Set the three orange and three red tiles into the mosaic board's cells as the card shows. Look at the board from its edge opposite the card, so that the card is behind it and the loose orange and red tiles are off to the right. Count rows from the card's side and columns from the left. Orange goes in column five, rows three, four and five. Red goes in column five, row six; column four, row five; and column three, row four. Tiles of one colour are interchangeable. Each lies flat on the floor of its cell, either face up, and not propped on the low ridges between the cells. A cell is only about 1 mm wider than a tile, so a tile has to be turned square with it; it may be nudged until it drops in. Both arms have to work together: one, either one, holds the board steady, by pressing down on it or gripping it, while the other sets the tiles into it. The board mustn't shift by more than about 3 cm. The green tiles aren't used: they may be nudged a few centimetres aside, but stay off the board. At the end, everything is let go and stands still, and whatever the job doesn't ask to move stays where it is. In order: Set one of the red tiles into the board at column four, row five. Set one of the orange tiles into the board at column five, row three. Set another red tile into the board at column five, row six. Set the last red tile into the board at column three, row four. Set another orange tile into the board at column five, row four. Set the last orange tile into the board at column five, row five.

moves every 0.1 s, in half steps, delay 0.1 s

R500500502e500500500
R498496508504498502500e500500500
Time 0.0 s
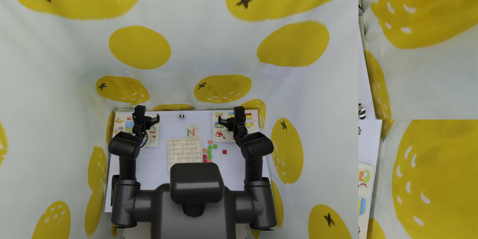C570 R571757355491561579599498513107e590750242 L458754357513557581599500484107e439751245

R497490516508498502500e500500498
R495490520508496504500e502500498
R493488524512492503500e502500498
R494480530516492501500e502500496
R485480529518488499500e502500496
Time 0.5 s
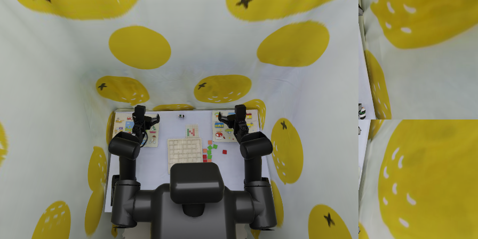C570 R570753361486552584599499517107e590750242 L458754357513557581599500484107e439751245

R484476531520484497500e504500496
R475476525520478493500e504500496
R469476522521474489500e504500494
R459480512521468485500e502500492
R450488503519462479500e502500492
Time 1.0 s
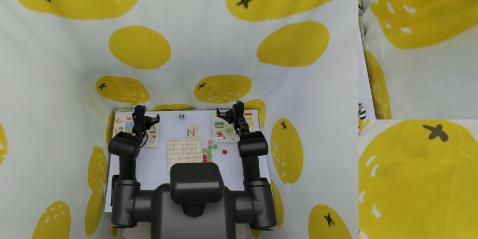C570 R562745368469535589591485538107e590750241 L458754357513557581599500484107e439751245

R441498491517458473500e504500492
R435512477514454469500e504498492
R430532464510450463500e503500490
R429552450504448456500e504500492
R435570437500446452500e504498492
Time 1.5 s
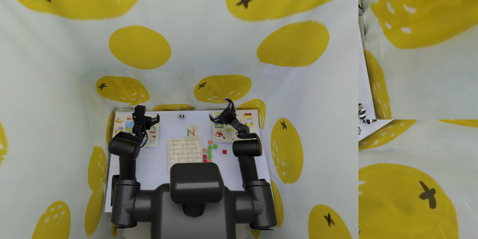C570 R547747362446537575562457566107e591750239 L458754357513557581599500484107e439751245

R444584425493446450500e504498492
R462600416487448447500e504498492
R475606411485448443500e504500492
R495610408483450441500e504500494
R513606407481454443500e504498492
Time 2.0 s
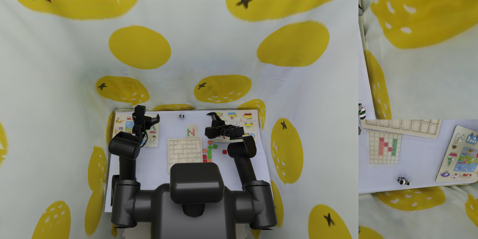C570 R537771341444572541497449586107e591749238 L458754357513557581599500484107e439751245

R531598410479460445500e504500492
R544588418477464445500e502500494
R550574425479468449500e502500496
R551556435482472455500e502500496
R549544445484478461500e502500496
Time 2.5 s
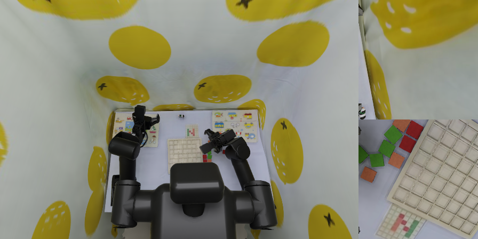C570 R547794320479597510448480583107e592749236 L458754357513557581599500484107e439751245

R542532458486482469500e502500498
R532522468489488479500e502500498
R519512483493494488500e502500498
R508506494498498494500e500500500
hold
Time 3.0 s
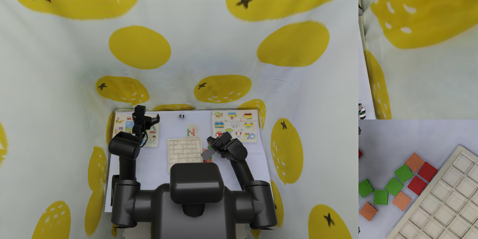C570 R556800312499600500436500577107e592749236 L458754357513557581599500484107e439751245

hold
hold
hold
R518508497498478502460 L506508494498502500460
R534514496496456502460 L511518485496506502460
R566522501496432500460 L525538471492512504460
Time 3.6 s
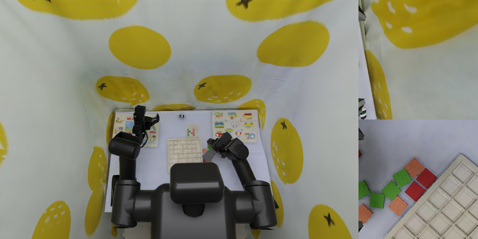C570 R559802310498600498424500566079e599746239 L459755356514558580598500482078e437751243

R578526502494412502460e614430584 L532552458488516505460
R576522504494426500464e592434581 L541568446484520505460e456486464
R562516505496444498477 L547576440484522507460e450482465
R526508503498472500491 L547590434480522509464
R510500505 L552594429480524507477
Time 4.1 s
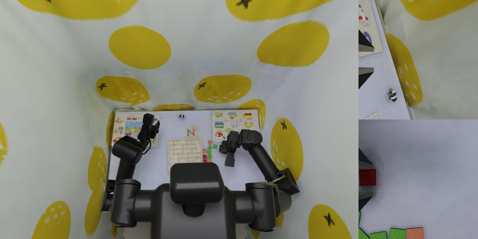C570 R572807310499600493401500515032e615736253 L468770345523567571595502468016e429749236

L552594429480526507493
L550596429480526507500
Re512488507 L545588438482522507500
Re512488507 L541584442484520507500
L532572454488516505500e482492507
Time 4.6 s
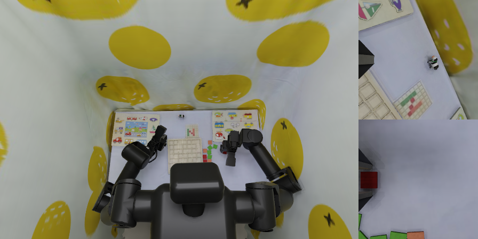C570 R573807310499600493401500514032e616734254 L480792329531578554586501448000e423745233

L524562467490512505500
L511542483494506502500
L506526494
L498514500
L500506498
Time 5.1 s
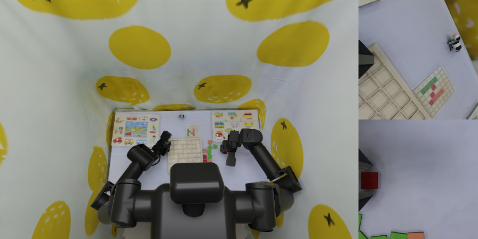C570 R573807310499600493401500514032e617734254 L485804323533582547582499443000e421744233

hold
hold
R500506500 L500506498
R500510500 L500512498
R500510500 L500512498
R498510500 L500510498
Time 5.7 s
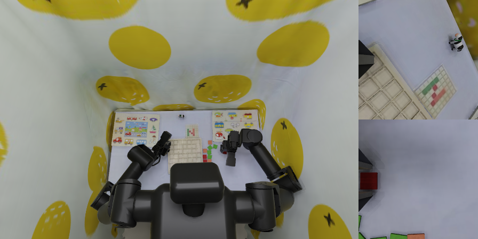C570 R573808310499600493401500514032e617734254 L485805323533582547582500443000e421744233

R498512500 L500510498
R498508498 L500508498
R500506498 L498508496
R500508500 L498508496
R500506498500498500484 L498508494
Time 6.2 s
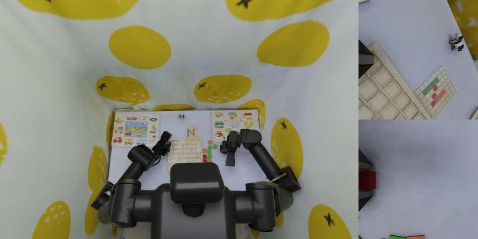C570 R573810310499600493401500514032e616734255 L485806324534581548582500443000e421744233

R498502498500498500484 L498508494
R498500500500500498489 L498508494
R500500500500500498492 L498508494
R498502500500500500492 L498508494
R500502500500500500492 L498508494
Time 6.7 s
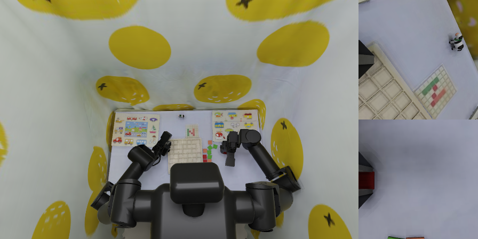C570 R573810310499600493401500514024e616734255 L485806324534581548582500443000e421744233

L498508494
L498508494
L498508494
L498508494
L498508494
L498508494
L498508494
L498508494
L498508494
L498508494
L498508494
L498508494
L498508494
R500496500 L498506496
R500492500 L500502500
R500482500
R502476500
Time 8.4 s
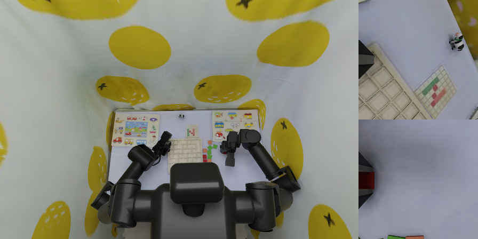C570 R572809310499600493401500514024e616735255 L485806324533581547582500443000e421744234

R488482499
R474490493502498502490
R439494485502494504490
R419496480502492502490
R393498475502490504490e466522510
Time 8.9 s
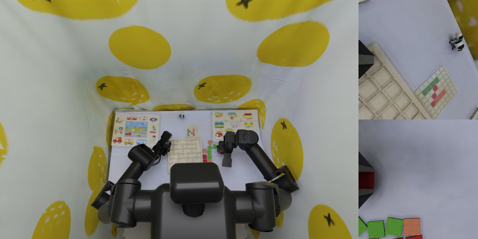C570 R565806309499600494401500512024e613736254 L485806324533582547582500443000e421745234

R383498474502490504490e459524512
R373496475504488504490
R364496473504488506490
R368496473504490506490
R375496474504490506490e435520519
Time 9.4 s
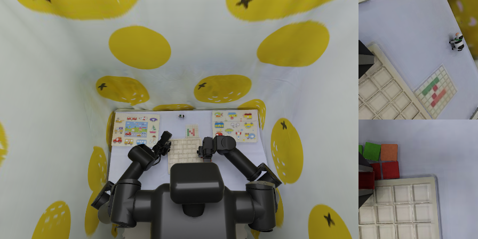C570 R534806303497600497400497503024e599744257 L485806324533582547582500443000e421745234

R391500476502490504490e445512525
R405504481502490502490
R433506485502494502490
R457504490
R482504497e499496514
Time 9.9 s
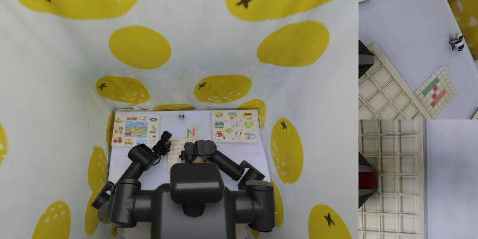C570 R510807298494600500400494496024e585748260 L485806324533582547582500443000e421745234

R494500498e507494516
R504500502
hold
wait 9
R500502502 L500504498
R500506502 L500506500
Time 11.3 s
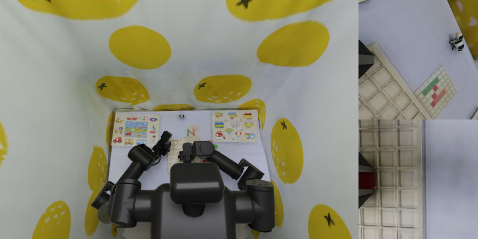C570 R509807297494600500400494496024e585747262 L485806324533582547582500443000e421745234

R502508502 L500506500
R502506500e511492515 L500506498
R504504498e517490517 L498506496
R508502498 L498506496
R508500496 L498506496
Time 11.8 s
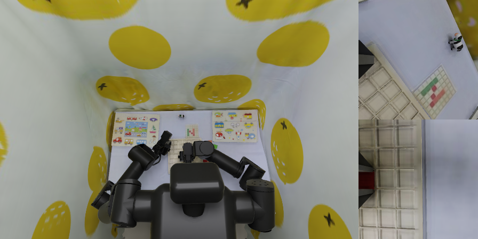C570 R509808297494600500400494496024e587746264 L485806324534581548582500443000e421745234

R506500496 L498506496
R502500496500500500514 L498506496
R502502496500500500507e508496506 L498506496
R502502496e506496506 L498506496
L498506496
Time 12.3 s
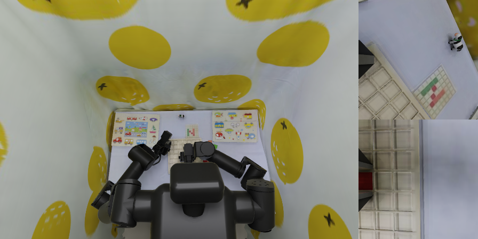C570 R510808297494600500400494496031e589745265 L485806324534581548582500443000e421745234

L498506496
L498506496
R498496502 L498504496
R496492504 L498502496
R496488504500500496500 L498502496
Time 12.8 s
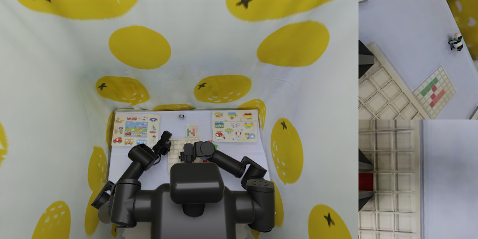C570 R510807297494600500400494496031e589745265 L485806324534581548582500443000e421745234

R498486504501500490500 L498502496
R498488502501500490500e495490526 L498502496
R498494500e503490524 L498502496
R504498504 L498502496
hold
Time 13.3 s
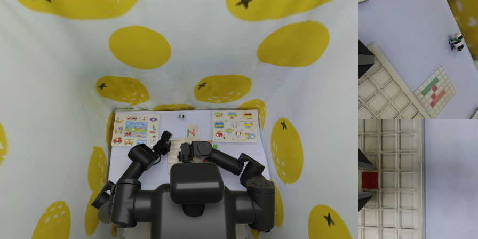C570 R510805297500600500400500496031e587744268 L485806324533582547582500443000e421745234

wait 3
R506500500e504500496
R520500497496502502500e513504479
R544502496492506504500e526510459
R570506492490510505500e537510440
R592508489492512504500e546508426
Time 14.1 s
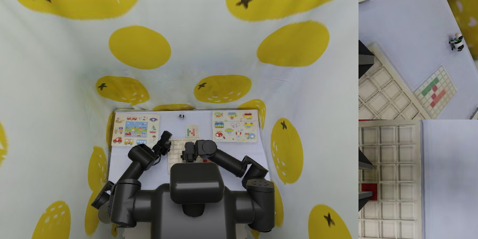C570 R516805297498600497400498498031e591745263 L485806324533582547582500443000e421745234

R607510484494512502500e548504419
R615510482494512498500e546498424
R611508480496510494500e541492432
R591506483498506494500e533492446
R557504487e520494465
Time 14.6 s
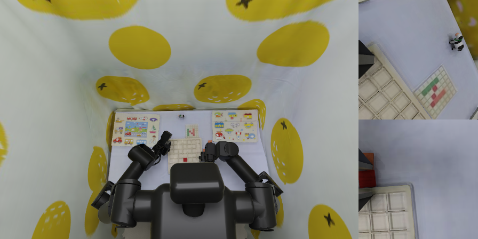C570 R544807293499600493400499506031e602745246 L485806324533582547582500443000e421745234

R524502493e509496484
R506500496
hold
hold
hold
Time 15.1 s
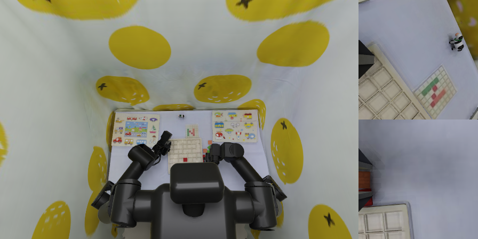C570 R547807292499600493400500507031e604744243 L485806324533582547582500443000e421745234

R502504500500504500468 L500502500
R500508502500506500468
R500510500500502500481
R498512500e517490515
R500512500e521488519
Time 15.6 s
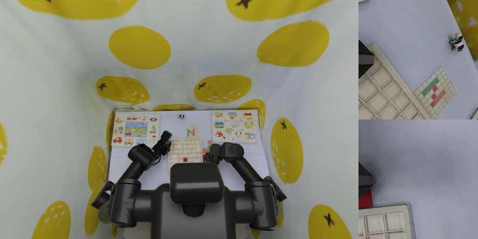C570 R547808292499600493400499509000e604744242 L485806324533582547582500443000e421745234

R504508502
R506506498
R512504493
R516504491e524486503
R518504491e526482505
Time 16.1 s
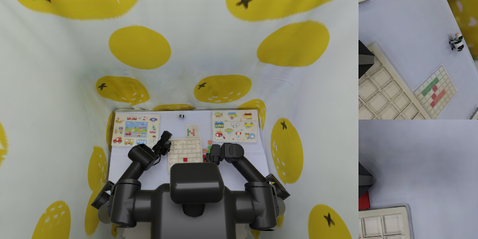C570 R548809292498600493400499509000e607742244 L485806324533582547582500443000e421745234

R520504491
R518504491
R512498491
R506492494
R501488510500502498530e511490519
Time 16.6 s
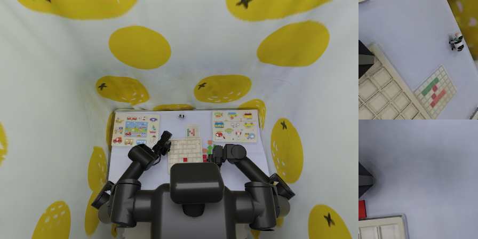C570 R551809290499600493400500509000e612739245 L485806324533582547582500443000e421745234

R499486528500502500530e508490534
R501492524502498500523
R503498510502498498507
hold
hold
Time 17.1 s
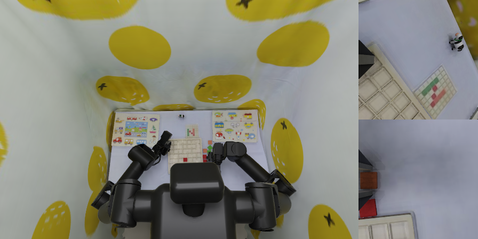C570 R551807294499600493400500509029e613738248 L485806324533582547582500443000e421745234

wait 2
R500506502
R498512502500496500500
R498514500
R498514500
R498510500e507494510
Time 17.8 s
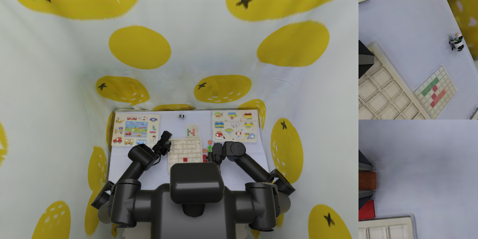C570 R551809294500600493400500507029e612738249 L485806324533582547582500443000e421745234

R498508500e509492512
R502504502500500500486
R502502500498500500486
R504502498498500500490
R504502498500500498492
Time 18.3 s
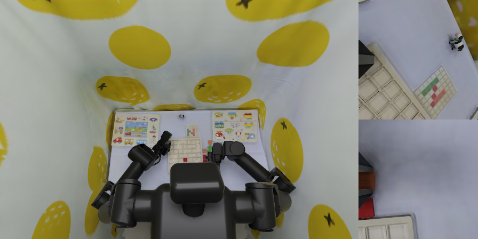C570 R551810294499600493400499507024e613738250 L485806324533582547582500443000e421745234

R504502498500500498492
R502502498500500500492
R502496498
R502490498
R500482498
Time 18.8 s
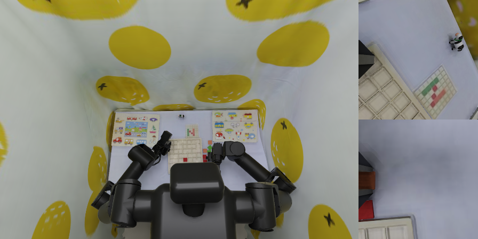C570 R551810294500600493400500507024e613737250 L485806324533582547582500443000e421745234

R498476502
R498484502
R498492502
R498496502
hold
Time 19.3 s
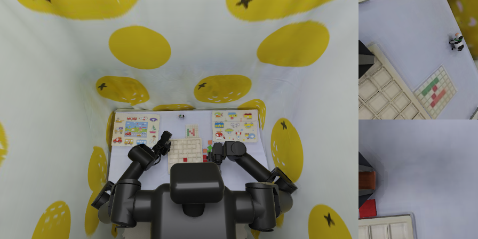C570 R551807294500600493400500507024e613738251 L485806324533582547582500443000e421745234

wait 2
R484494509
R469490516502498502490
R440492531504494504490
R422496542504492504490
R404498551506492506490e437516567
R399498555506490506490e434510572
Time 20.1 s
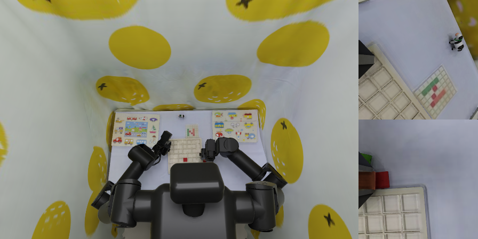C570 R536806302497600496400497503024e603741258 L485806324533582547582500443000e421745234

R405498553506490504490
R410498551506492504490
R434504535504494504490
R453508526504494502490
R479508513e487492523
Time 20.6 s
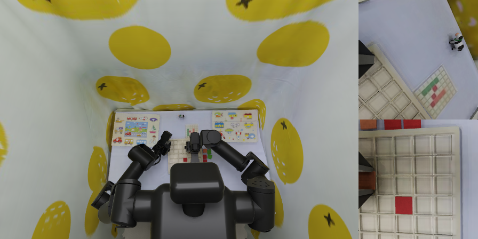C570 R518806311494600499400494497024e589743270 L485806324533582547582500443000e421745234

R490500505e501492514
hold
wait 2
R500502500 L500504500
R500504500 L500506500
R502506500 L500506500
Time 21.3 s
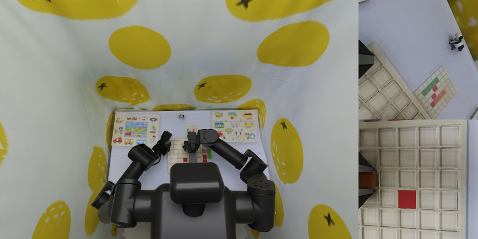C570 R516807312494600500400494496024e588742273 L485806324533582547582500443000e421745234

R502506500 L500504500
R504504498 L500504498
R506502496e514492505 L500504498
R506502494e516492505 L500504498
R506500496 L500504498
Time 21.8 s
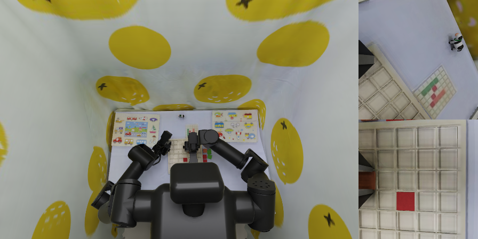C570 R516808312494600500400494496024e589741273 L485806324534581547582500443000e421745234

R504500496498500500514 L500504498
R504502498498500500507 L500504498
L500504498
L500504498
L500506498
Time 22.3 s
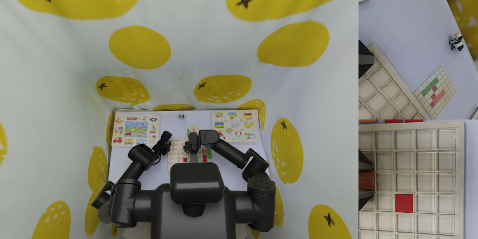C570 R517808311494600499400494496031e590741273 L485806324534581547582500443000e421745234

L500504498
R498496502
R496492504 L500502498
R496488504502500496500
R496484502501500490500
R494486498499500490500
R494492498e499490516
Re507490514
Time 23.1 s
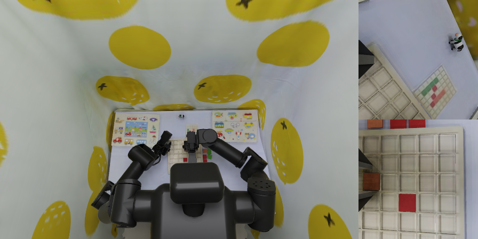C570 R517805312500600500400500496031e588741275 L485806324533581547582500443000e421745234

hold
hold
hold
R497500490500500500468 L500504500
R499502482500500500468 L500506500
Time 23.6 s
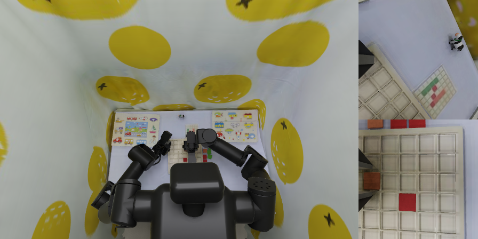C570 R517805312500600500400500496025e589740276 L485806324533581547582500443000e421745234

R502506466500500500481 L500506498
R502508458 L500504498
R500508462e517500489 L500504498
R500506470e516496497 L500504498
R503504486 L500504498
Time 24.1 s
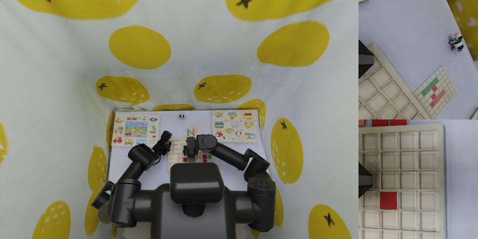C570 R517806304500600500400500497000e592741273 L485806324534581547582500443000e421745234

R500508496 L500504498
R500510498 L500504498
R500510498 L500504498
R498506502 L500504498
R498502506e503490516 L500504498
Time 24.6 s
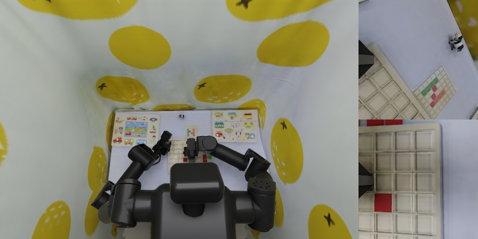C570 R517808304500600500400500497000e593740273 L485806324534581547582500443000e421745234

R498500508e503488520 L500504498
R503500510 L500504498
R502500498 L500504498
R502498494 L500504498
R502490494 L500504498
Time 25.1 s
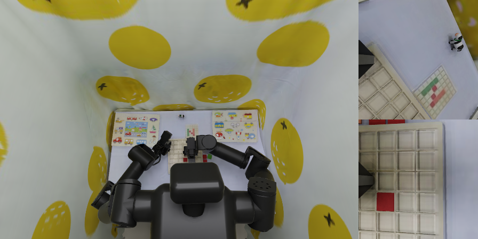C570 R517808305500600500400500496000e593739275 L485806324534581547582500443000e421745234

R500486496 L500504498
R504490506 L500504498
R511498513e513486517 L500504498
R519502525e515480521 L500504498
R528502533 L500504498
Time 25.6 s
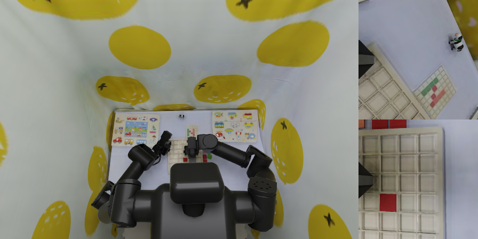C570 R518806306499600500400499496000e595737276 L485806324534581547582500443000e421745234

R524502529 L500504498
R517500523 L500504498
R509504514 L500504498
R504508506 L500504498
R500508502 L500504498
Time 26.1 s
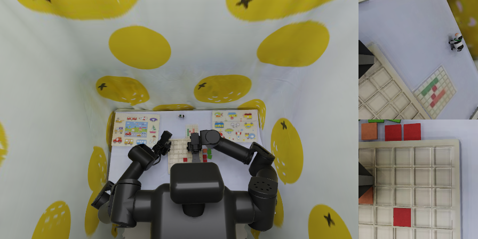C570 R522807311500600500400500497000e596735279 L485806324534581547582500443000e421745234

R500508498 L500504498
R494506498 L500504498
R488504497 L500504498
R488502497 L500504498
R492500498 L500504498
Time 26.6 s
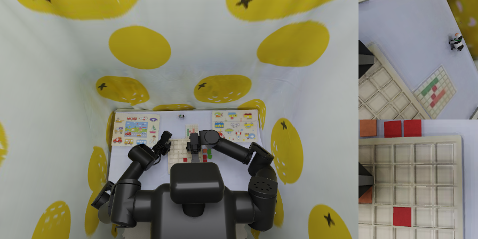C570 R521808311500600500400500497000e596735279 L485806324534581547582500443000e421745234

R502500500 L500504498
R508498500e510490507 L500504498
R508490500e512490507
R504484502 L500502498
R478488503500500500530
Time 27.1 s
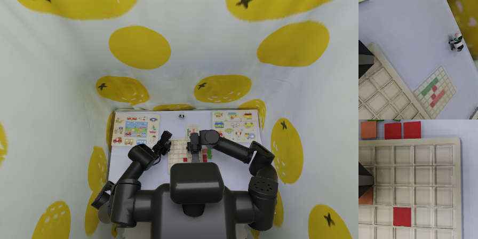C570 R522806311500600500400500496000e595734280 L485806324534581547582500443000e421745234

R458496508500500500530
R466498504500500500523
R490500501500500500507
hold
hold
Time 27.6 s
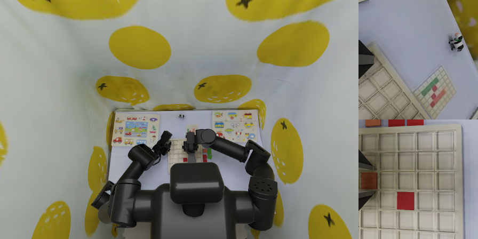C570 R516805312500600500400500497029e592735281 L485806324533581547582500443000e421745234

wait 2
R508502492e507506488
R528504465494498504500e524520459
R557506435488498505500e544530420
R584510422488500503500e557532395
R596508421492502500500e560522387
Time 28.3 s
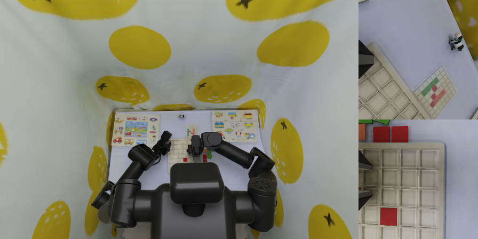C570 R525806304498600496400498494029e598738272 L485806324533581547582500443000e421745234

R597506431496502496500e553510399
R566502453498500496500e535502432
R527502479e513500471
R506500494
hold
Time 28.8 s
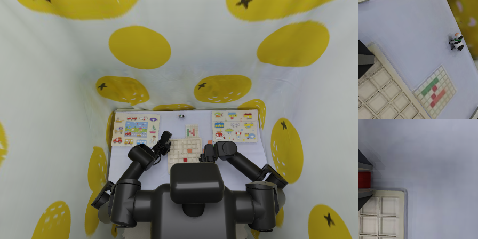C570 R541807292500600493400500494029e607741254 L485806324533581547582500443000e421745234

hold
hold
R500504500500500500470
R500506500500500500470
R500510500498500500482
R498512500e505494514
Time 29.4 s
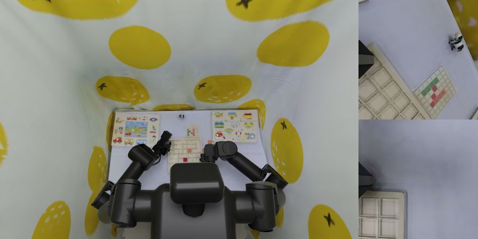C570 R541808292500600493400500495000e607741254 L485806324533581547582500443000e421745234

R498510500e507492516
R502508500
R506506498
R512504495
R516504491
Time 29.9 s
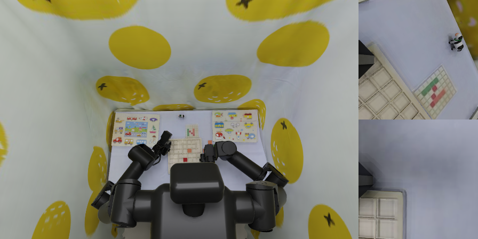C570 R541809292499600493400499494000e609739256 L485806324533581547582500443000e421745234

R517504489
R517504489e520486503
R517504489e522484503
R519504489
R517504489
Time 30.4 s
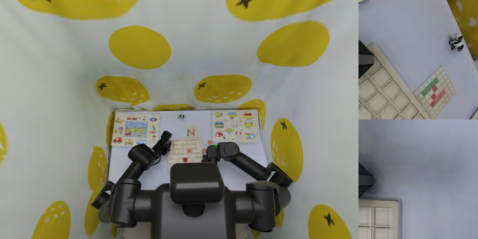C570 R544809291499600493400499494000e612737256 L485806324533581547582500443000e421745234

R512498491
R506492494
R499488510500500498530
R493486526500500500530
R493490524502500502523e499494522
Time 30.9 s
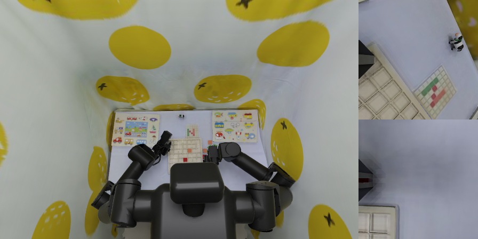C570 R546808291501600492400500494015e614736255 L485806324533581547582500443000e421745234

R499496512502500500507e503494514
hold
hold
hold
R500506500
R500512500 L500502500
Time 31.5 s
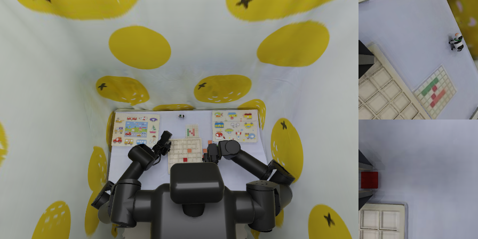C570 R546807293501600493400500494029e613735258 L485806324533581547582500443000e421745234

R500508500
R498508498
R498512500
R498508498
R498506498
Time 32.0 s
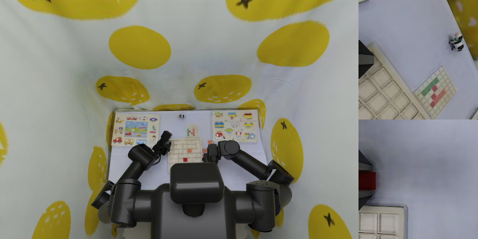C570 R546810293501600493400500494029e613736258 L485806324533582547582500443000e421745234

R498506498e503496510
R498504498498498500486e503494510
R502502500500498500486
R502504500500500500490
R502504498500500500492
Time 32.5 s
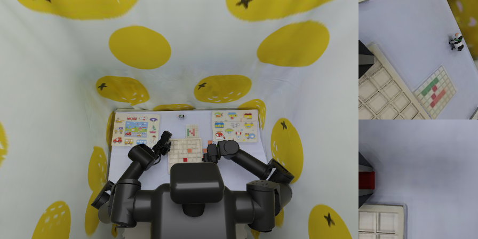C570 R545810293500600493400500494024e613735259 L485806324533582547582500443000e421745234

R504504498500500498492
R502502498500500498492
R502502498
R502504498
R502504498
R502502498
R502502498
R502504498
R502504498
R502502498
R502502498
R502504498
R502504498
R502502498
R502502498
R502496498
R502490498
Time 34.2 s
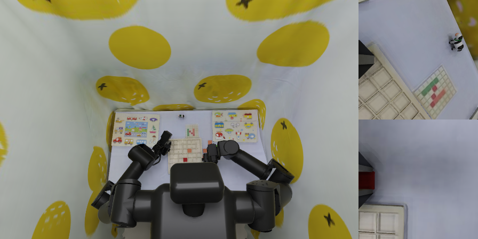C570 R546810293501600493400500494024e613735259 L485806324533582547582500443000e421745234

R500482498
R498476500
R480480501502500504490
R462484502
R430490498504502506490
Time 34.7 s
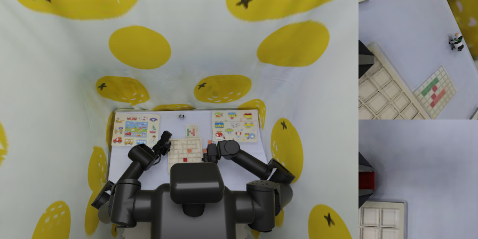C570 R543806293500600494400500494024e611736260 L485806324533582547582500443000e421745234

R406496493506502508490
R395496487504502508490e445528515
R397498487504502508490e443524517
R422502496506500506490
R444508495
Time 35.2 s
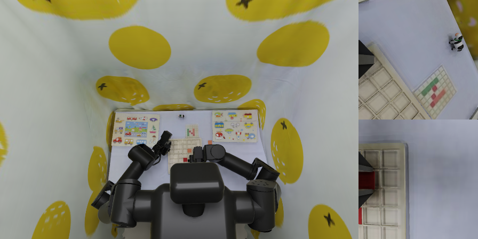C570 R522806291495600499400495496024e601742262 L485806324533582547582500443000e421745234

R472506499
R488500501
R498498502
R496498502
R496498502
hold
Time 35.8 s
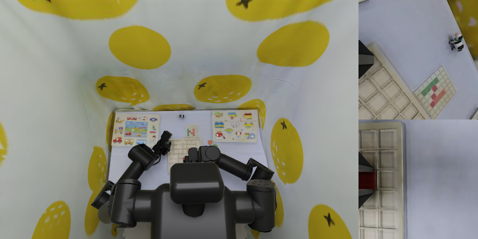C570 R517807291495600499400495496024e597744262 L485806324533582547582500443000e421745234

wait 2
R500502502 L500504500
R498506502 L500506500
R500506502 L500506500
R500506500 L500504500
R504504496 L500504500
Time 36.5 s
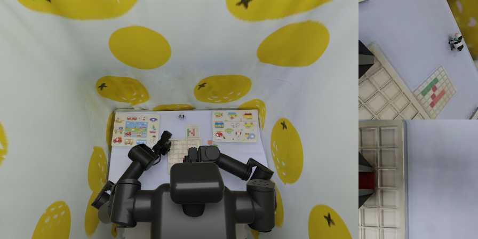C570 R516808291494600499400494496024e596744262 L485806324534581547582500443000e421745234

R506502494 L500506500
R508502492e514492503 L500506498
R508502492e514492505 L500504498
R506500496500500500514 L500504498
R502500496500500500507 L500506498
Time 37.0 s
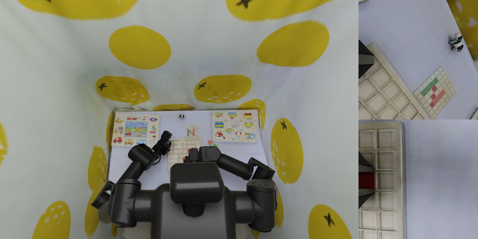C570 R517808291494600500400494496025e598743263 L485806324534581547582500443000e421745234

R502502498 L500506498
R502502498 L500504498
L500504498
L500506498
R500498500 L500504498
R498492502 L500502498
R498488502500500496500
R498484504501500490500
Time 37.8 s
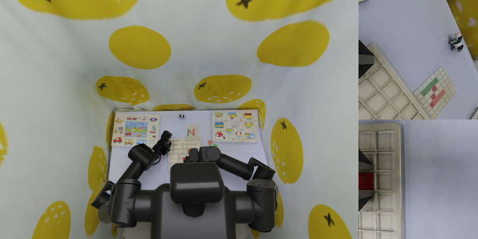C570 R518807290495600499400495496031e598743263 L485806324534581547582500443000e421745234

R496486504502500492500
R494492502e497494518
R496496502e501494516
R500498504
hold
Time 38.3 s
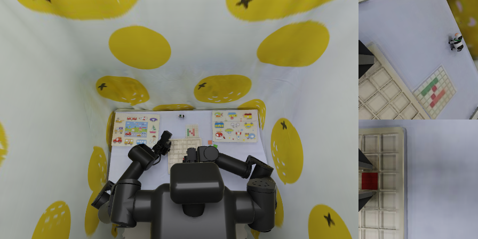C570 R517805290500600500400500496031e597742265 L485806324533581547582500443000e421745234

hold
R506498504500514500500
R512500507498526500500
R529504511496550502500
R541504516498570502500
R551504515496586502500
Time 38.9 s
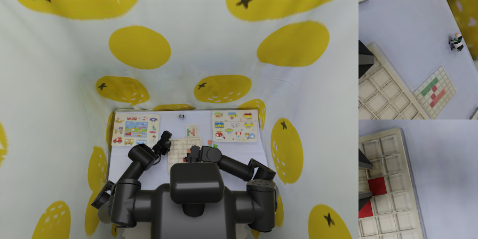C570 R521805294499600500403499524031e599743260 L485806324533581547582500443000e421745234

R553502517494596504500e517506437
R557504517494600504500e507508440
R555502519496598502500
R547504514494588504500
R539504514494578506500
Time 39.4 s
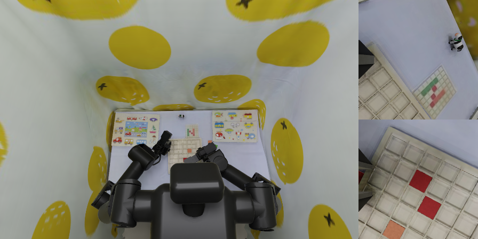C570 R536806300496600500457499590031e600746244 L485806324533581547582500443000e421745234

R529506511496556502500
R518510505498538502500
R508508500498518502500
R502504498e502498504
Re504498508
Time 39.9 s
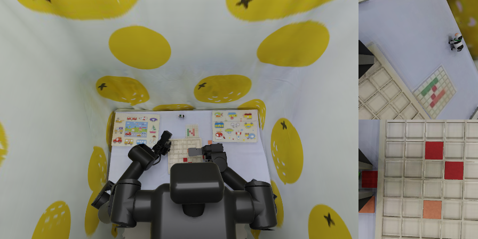C570 R541807302493600499494500600031e596748238 L485806324533581547582500443000e421745234

hold
hold
hold
R500504500
R500510498
R500514498
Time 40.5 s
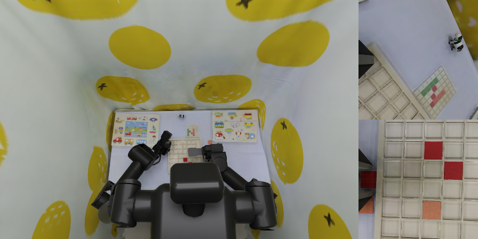C570 R541808302493600500494500600031e596748239 L485806324533581547582500443000e421745234

R500516496
R500512496
R500508496
R498504498500502500484e507498510
R498502498500502500484e507498510
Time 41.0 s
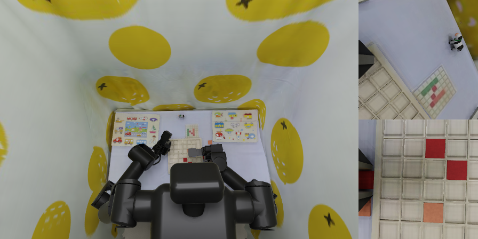C570 R541810302493600500494500600029e596748239 L485806324533581547582500443000e421745234

R500502498500498500489
R500502498500500500492
R500502498500500500492
R500502498498500500492
R500496498
R500490498
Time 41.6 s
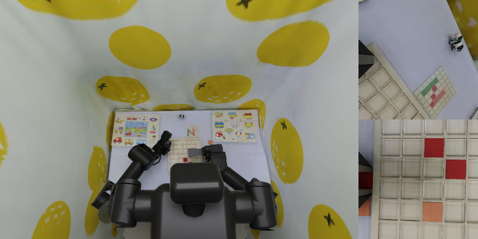C570 R541810302493600499494500600024e597747240 L485806324533581547582500443000e421745234

R500480500
R500474504
R500484506
R500494504
R500496502
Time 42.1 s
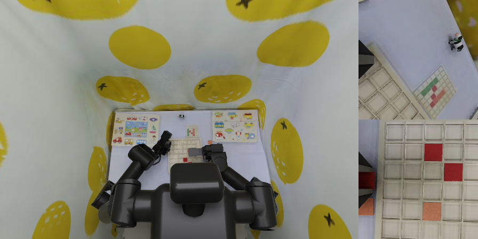C570 R541807302493600499494501600024e598747240 L485806324533581547582500443000e421745234

R500496502
R500496502
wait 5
R488498503502488500490
R476494503502474500490
R454494504504448500490
R436496505506430500490
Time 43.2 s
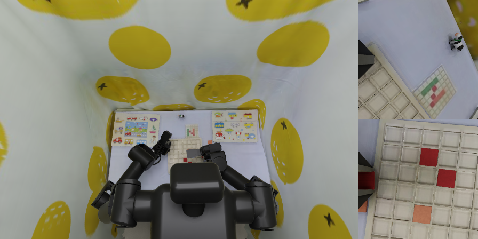C570 R537806302493600499479499598024e598747244 L485806324533581547582500443000e421745234

R422498508508414500490
R414498510508404500490e493482596
R413498514508402500490e479478607
R413498516510402499490
R419500516508410500490
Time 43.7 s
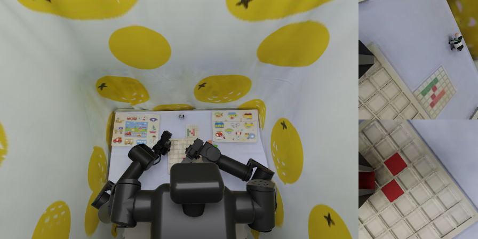C570 R513806302493600499409494541024e595743265 L485806324533581547582500443000e421745234

R427502514508420498490
R447504513506444500490
R464508508504464500490
R484508507502484500490
R492502502
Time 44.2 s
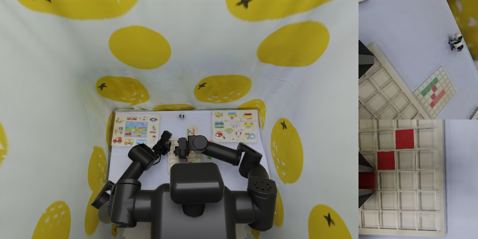C570 R502807304494600500400494497024e585738280 L485806324533581547582500443000e421745234

hold
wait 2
R498502498
L500506498
R500504498 L500506498
R500506500 L500504498
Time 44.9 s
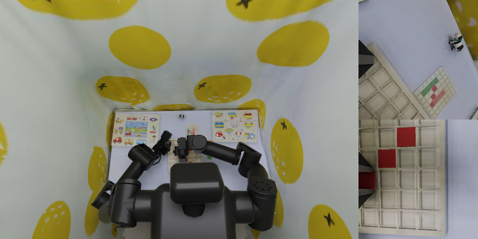C570 R501807305494600500400494497024e584738281 L485806324533581547582500443000e421745234

R502504496 L500504498
R506502494 L500506498
R508502494 L500506498
R508502496e508494506 L500504498
R504502496500500498514e504494508 L500504498
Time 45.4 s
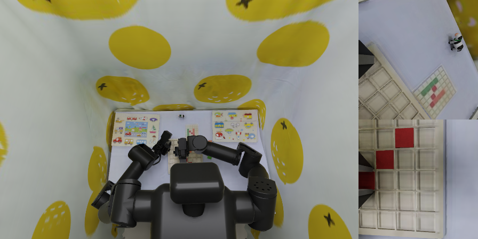C570 R502808304493600500400493497024e585738280 L485806324534581547582500443000e421745234

R504502496500498498507 L500506498
L500506498
L500504498
L500504498
L500506498
R500496502 L500504498
R498492504 L500502498
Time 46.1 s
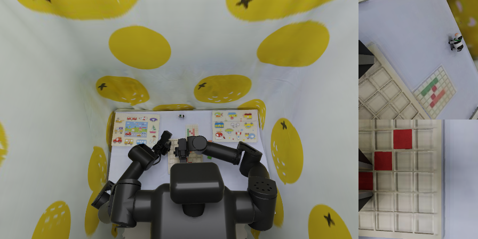C570 R502808304494600500400494496031e585737281 L485806324534581547582500443000e421745234

R498488504500500494500
R498484504499500490500
R496486502502500492500
R498494502
Re498494508
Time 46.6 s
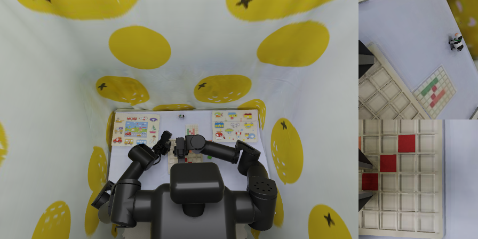C570 R503805304500600500400500496031e583737283 L485806324533581547582500443000e421745234

hold
hold
hold
hold
R514502505
R529502511
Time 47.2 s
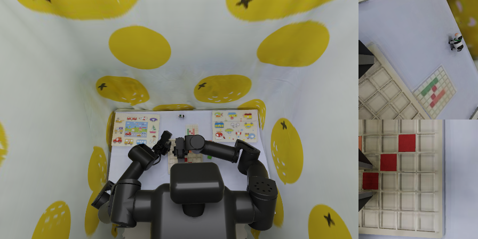C570 R503805304500600500400500496031e584736284 L485806324533581547582500443000e421745234

R557502523496500500500
R576500534
R599500547498502498500
R607500547496500498500
R615500550
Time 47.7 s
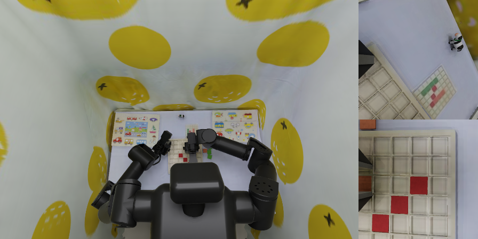C570 R521806311500600496400499495031e596731284 L485806324533581547582500443000e421745234

R615500552498500498500
R605500547
R594500543498502498500
R566502529
R545504522
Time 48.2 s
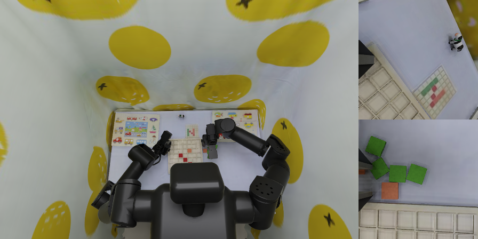C570 R546806321500600494400500494031e608723284 L485806324533581547582500443000e421745234

R521504511
R508500508
R500498502
hold
hold
R498504502498500500468
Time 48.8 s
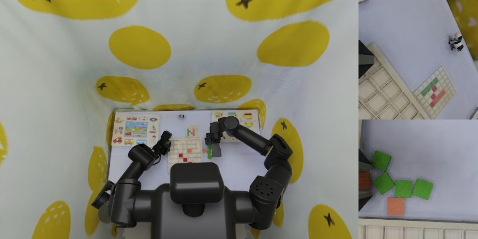C570 R550807323501600494400500495031e610721285 L485806324533581547582500443000e421745234

R496506502498500500468
R496510500500500500481
R498512498
R498512496
R498512496
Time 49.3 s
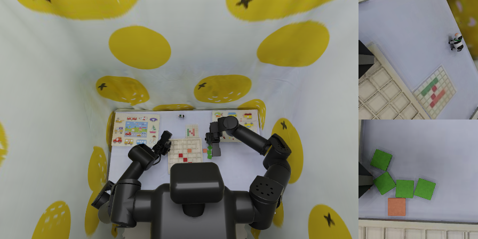C570 R550809324501600494400500495000e609722285 L485806324533581547582500443000e421745234

R492508496
R488504497
R484504495
R484504495
R484504493
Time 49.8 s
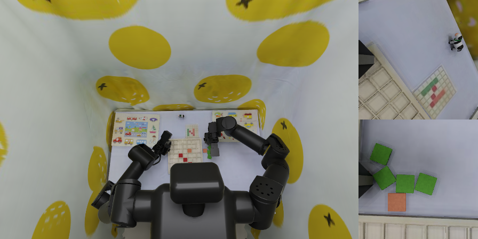C570 R548809324501600494400500495000e607722286 L485806324533581547582500443000e421745234

R484504493
R490498493
R494492494
R500488508498500500530
R503488524500500500530
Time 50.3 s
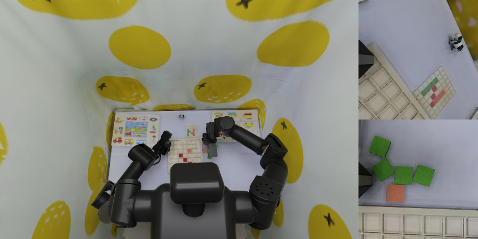C570 R545808323501600493400500495003e606723286 L485806324533581547582500443000e421745234

R501492522500500500523
R498496508500500502507
hold
hold
hold
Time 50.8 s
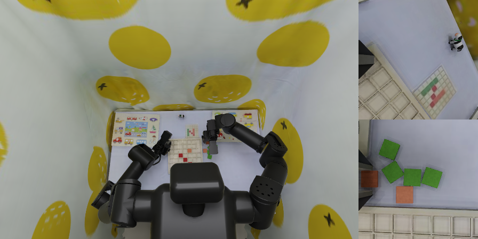C570 R546807326500600493400500495029e605722288 L485806324533581547582500443000e421745234

hold
R502506500
R504512500
R504514500
R500516496
R498514496
R500510496
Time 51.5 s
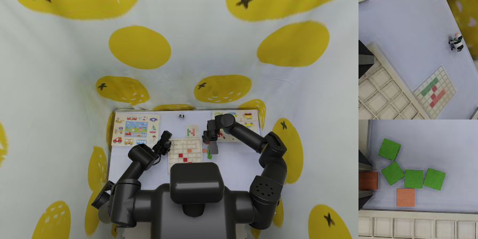C570 R547810327500600493400500495029e605722288 L485806324533581547582500443000e421745234

R500506496500500498486
R498504496500500498486
R498502496498500500491
R498502496498500500492
R500502498500500500492
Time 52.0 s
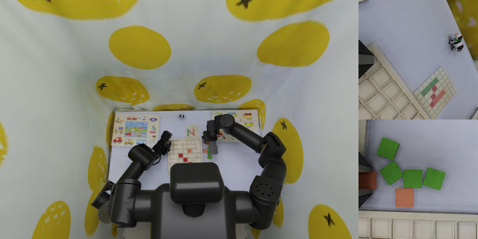C570 R546810327500600493400500495024e604723288 L485806324533581547582500443000e421745234

R500502498500500500492
R500496498
R500490498
R502482500
R500476502
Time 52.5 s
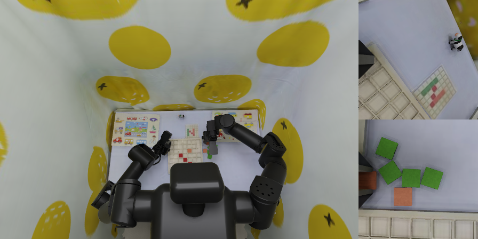C570 R546809326500600492400500495024e605722288 L485806324533581547582500443000e421745234

R500482506
R500492506
R502496506
R500496506
R500496506
R500496506
R500496504
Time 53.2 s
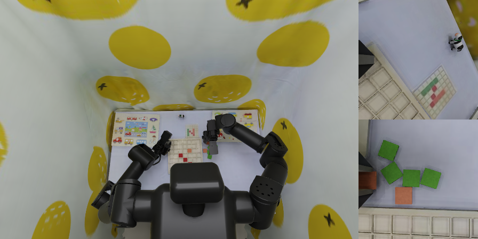C570 R546807326500600493400500495024e606722287 L485806324533581547582500443000e421745234

hold
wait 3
R481496487
R463490474502500502490
R425496448504500506490
R404500431504500508490
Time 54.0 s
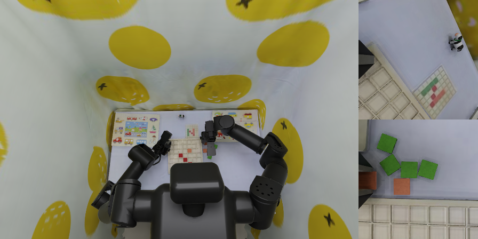C570 R539805323500600496400500497024e604724286 L485806324533581547582500443000e421745234

R392502419504498508490
R394504421504498508490
R415510434502498506490
R441518451500498504490
R471512473
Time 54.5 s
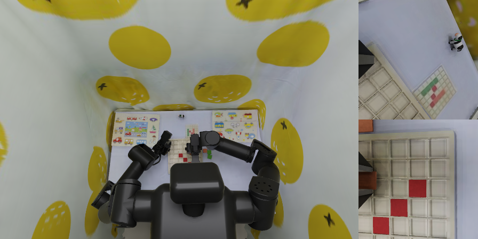C570 R518806308495600500400495497024e598732281 L485806324533581547582500443000e421745234

R489506487
R498502496
R498502496
R498502496
R498502496
R498502496
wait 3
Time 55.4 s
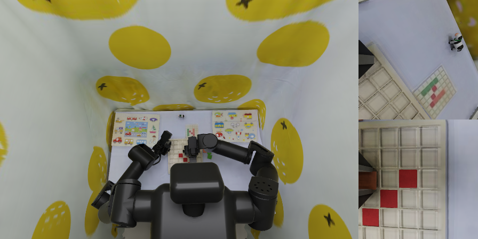C570 R516807306494600500400494496024e597734281 L485806324533581547582500443000e421745234

hold
R500502500
R500504502 L500506498
R502506502 L500506498
R502506500 L500504498
R504502498 L500504498
R506502494 L500506498
R508502494 L500506498
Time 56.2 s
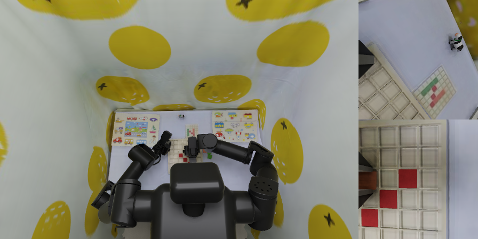C570 R516808306494600500400494496024e597734280 L485806324533581547582500443000e421745234

R508500496 L500504498
R506500496500500500514 L500504498
R504502496500500500507 L500506498
R504502498 L500506498
L500504498
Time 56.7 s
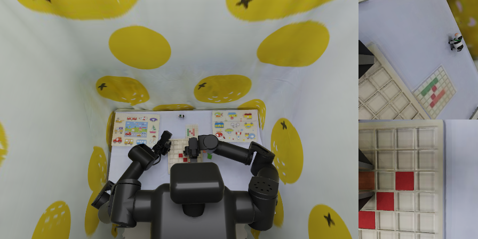C570 R517808305494600500400494496031e597734280 L485806324534581547582500443000e421745234

L500504498
L500506498
R498496504 L500504498
R496492506 L500502498
R498486506500500494500
R498484504501500488500
R496486504501500490500
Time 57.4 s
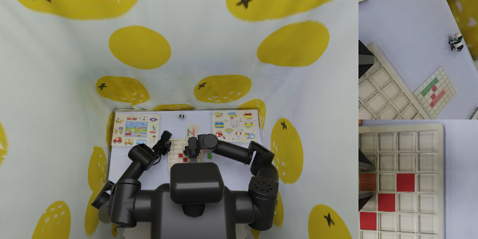C570 R517807305497600499400497496031e597734280 L485806324533581547582500443000e421745234

R496492500
R498498502
hold
hold
R506500504502514500500
R516500505502526500500
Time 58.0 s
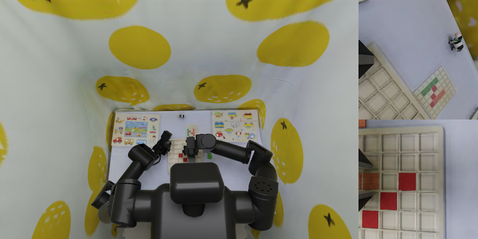C570 R517805305500600500400500498031e596734280 L485806324533581547582500443000e421745234

R534502504500550498500
R545504510502570498500
R554504505502586498500
R560504505502596498500
R560504505502598498500
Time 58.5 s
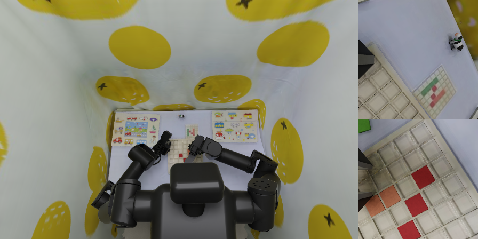C570 R527805309503600503417501555031e601738269 L485806324533581547582500443000e421745234

R560504503502598498500
R550504503502588500500e488518465
R544504502500578500500e485514481
R534506504500556498500
R520510503500536500500
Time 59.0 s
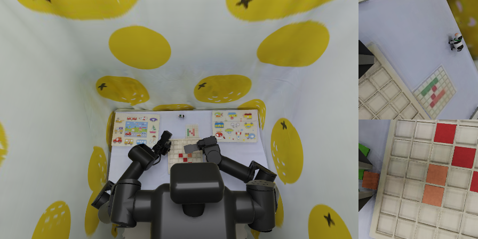C570 R542806312507600501482500598031e599744259 L485806324533581547582500443000e421745234

R510506499500518500500
R504502498
hold
hold
hold
R502504500500500500468
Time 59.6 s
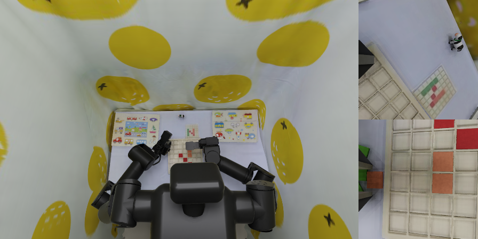C570 R544807312507600500494500600031e597745257 L485806324533581547582500443000e421745234

R502508500500500500468
R502512498500500500481
R502512498
R500510500e505494512
R500510500e507492518
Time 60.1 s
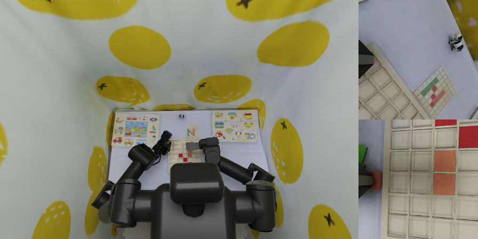C570 R544809312507600500494500600000e597745257 L485806324533581547582500443000e421745234

R503504510
R503502516
R503504518
R503504520
R503504520
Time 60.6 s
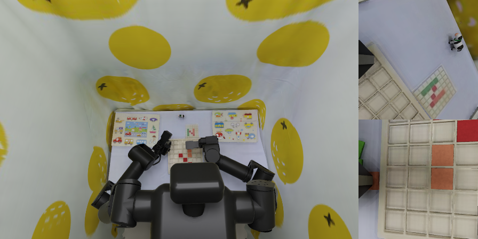C570 R543809314506600500494500600000e597744261 L485806324533581547582500443000e421745234

R505504520e503490526
R505504520e505488528
R507502520
R507502518
R503504518
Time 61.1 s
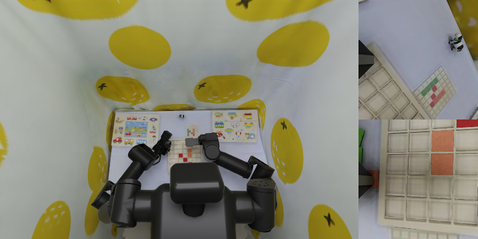C570 R543809318506600500494500600000e598742265 L485806324533581547582500443000e421745234

R503498514
R504490506e509488520
R496488498499500516530e528488501
R486484499500498532530
R496490498501502520523
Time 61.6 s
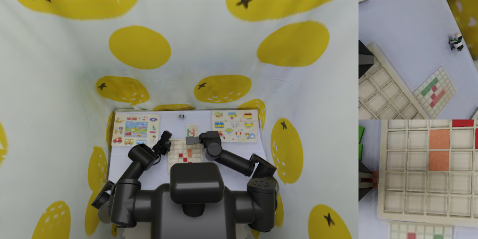C570 R542808319498600499493500600015e599741266 L485806324533581547582500443000e421745234

R502498498500502504507
hold
hold
hold
R500504500
R500510500
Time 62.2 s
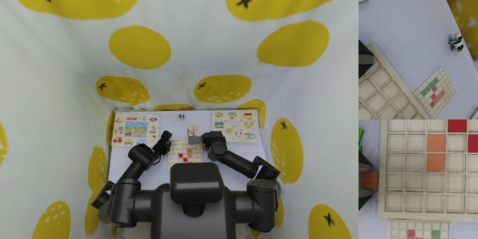C570 R541807319493600500494500600029e602741263 L485806324533581547582500443000e421745234

R500514500
R500514498
R500510500
R500508500
R500504500500500500486
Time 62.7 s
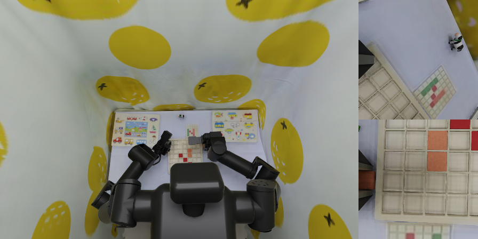C570 R541810319493600500494500600029e601741263 L485806324533581547582500443000e421745234

R500502498500500500486
R500502498500500500490
R500502498500500500492
R500502498500500500492
R500502498500500500492
R500496498
R500490498
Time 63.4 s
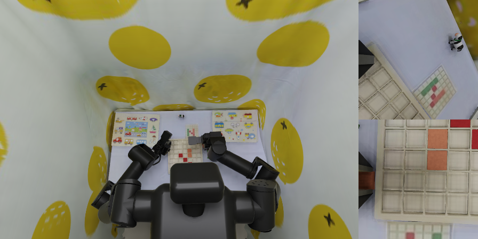C570 R541810319493600500494500600024e601741263 L485806324533581547582500443000e421745234

R500482500
R502476504
R502482506
R502492504
R502498502
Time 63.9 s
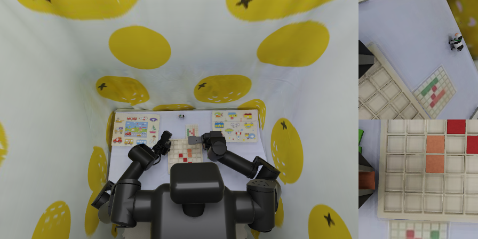C570 R541807319493600499494500600024e602740263 L485806324533581547582500443000e421745234

R502498504
R502498504
R502498504
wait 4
R492496494500488500490
R485494487502474500490
R469494476504448500490
R458496466504430500490
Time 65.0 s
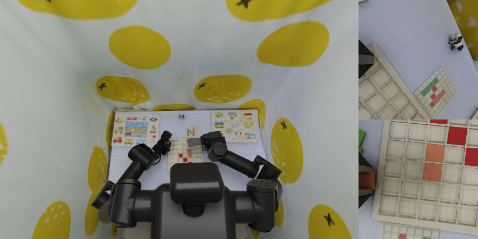C570 R538806316494600500473499596024e604739265 L485806324533581547582500443000e421745234

R450496459506414500490
R446498455506404502490
R444498453506402500490
R446498457508402500490
R446500461508412500490
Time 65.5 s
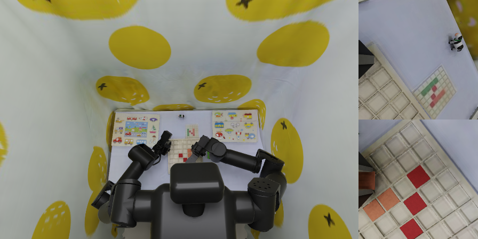C570 R525806305494600499413495549024e606734272 L485806324533581547582500443000e421745234

R452502466506422500490
R463506476504444500490
R475510487504464500490
R488506493502482502490
R496502498
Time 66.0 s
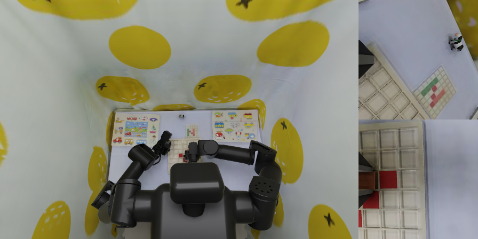C570 R516807298494600500400494498024e600731281 L485806324533581547582500443000e421745234

hold
hold
hold
R498502500
R498504500 L500506498
R498504500 L500506498
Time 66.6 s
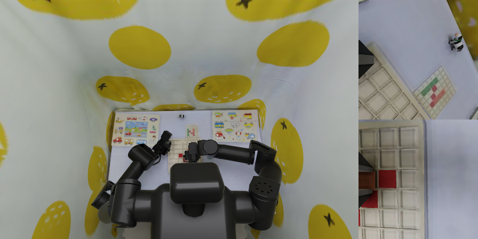C570 R516807298494600500400494497024e600731282 L485806324533581547582500443000e421745234

R498504498 L500504498
R500502496 L500504498
R504502492 L500506498
R504502492 L500506498
R504500492 L500504498
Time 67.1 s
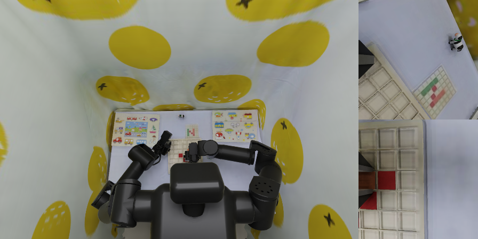C570 R517808298494600500400494497024e600731282 L485806324533581547582500443000e421745234

R502500494498500500514 L500504498
R502502496498500498507 L500506498
L500506498
L500504498
L500504498
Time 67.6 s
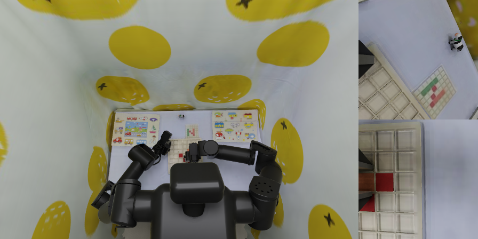C570 R517808298494600500400494497031e601731281 L485806324534581547582500443000e421745234

L500504498
R498496500
R496492504 L500502498
R496488504502500496500
R498484506501500490500
R498486504501498490500
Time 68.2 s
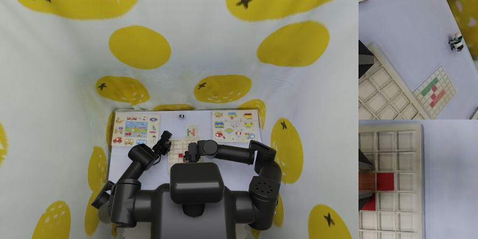C570 R517807297497600499400497497031e600731282 L485806324533581547582500443000e421745234

R498492504
hold
hold
hold
R515484525496512502538 L500496498
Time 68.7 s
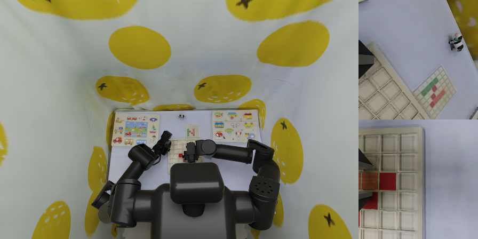C570 R517805298500600500400500496031e599730283 L485806324533581547582500443000e421745234

R530470547492524502538 L500488498
R557478593488542505527 L490464499500500500540
R574494616482554507509 L480440499504500500540
R589496634480562503500 L462426500506500500540
R585490632480560505500 L452428494504500498540
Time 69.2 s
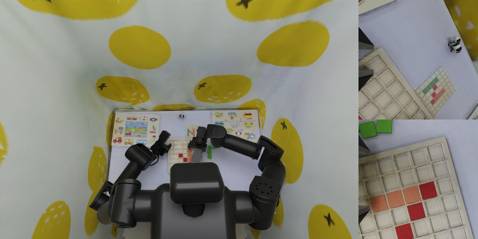C570 R531802318493599485406499534068e605726285 L481797321533583545582499442041e419743233

R565490605486546505500 L458442498504500500528
R550490576492534500500 L468456500504498500515
R522494537496516500500 L486474503
R507496516 L496486506e490492501
L504490506
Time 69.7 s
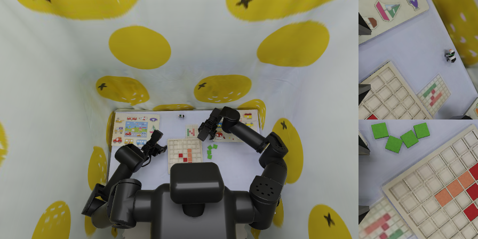C570 R541800334487597480417500556068e605722287 L473790319532583546582500443069e414740230

L502492508
L502492508
L502492508
L502494506
L502494504
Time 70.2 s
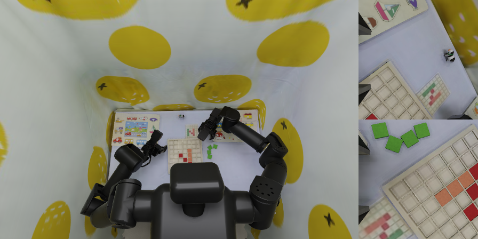C570 R541800334487597480417500556068e605722287 L473789320533582547582500443069e413739230

L502496502
hold
hold
hold
hold
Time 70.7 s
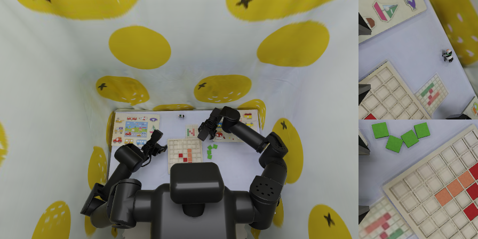C570 R541800334487597480417500556068e605722287 L474789320533582547582500443069e413739230

hold
hold
hold
hold
hold
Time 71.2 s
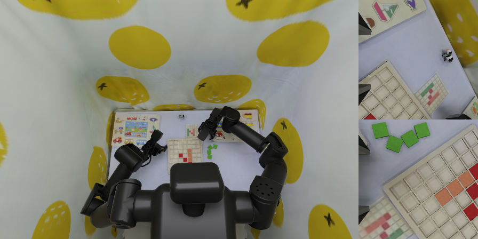C570 R541800334487597480417500556068e605722287 L474789320533582547582500443069e413739230

hold
hold
hold
hold
hold
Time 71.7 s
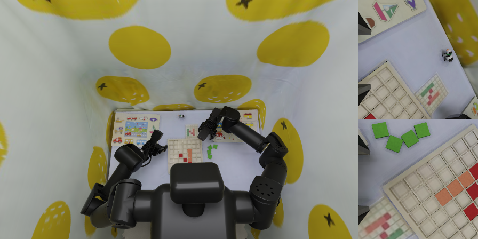C570 R541800334487597480417500556068e605722287 L474789320533582547582500443069e413739230

done
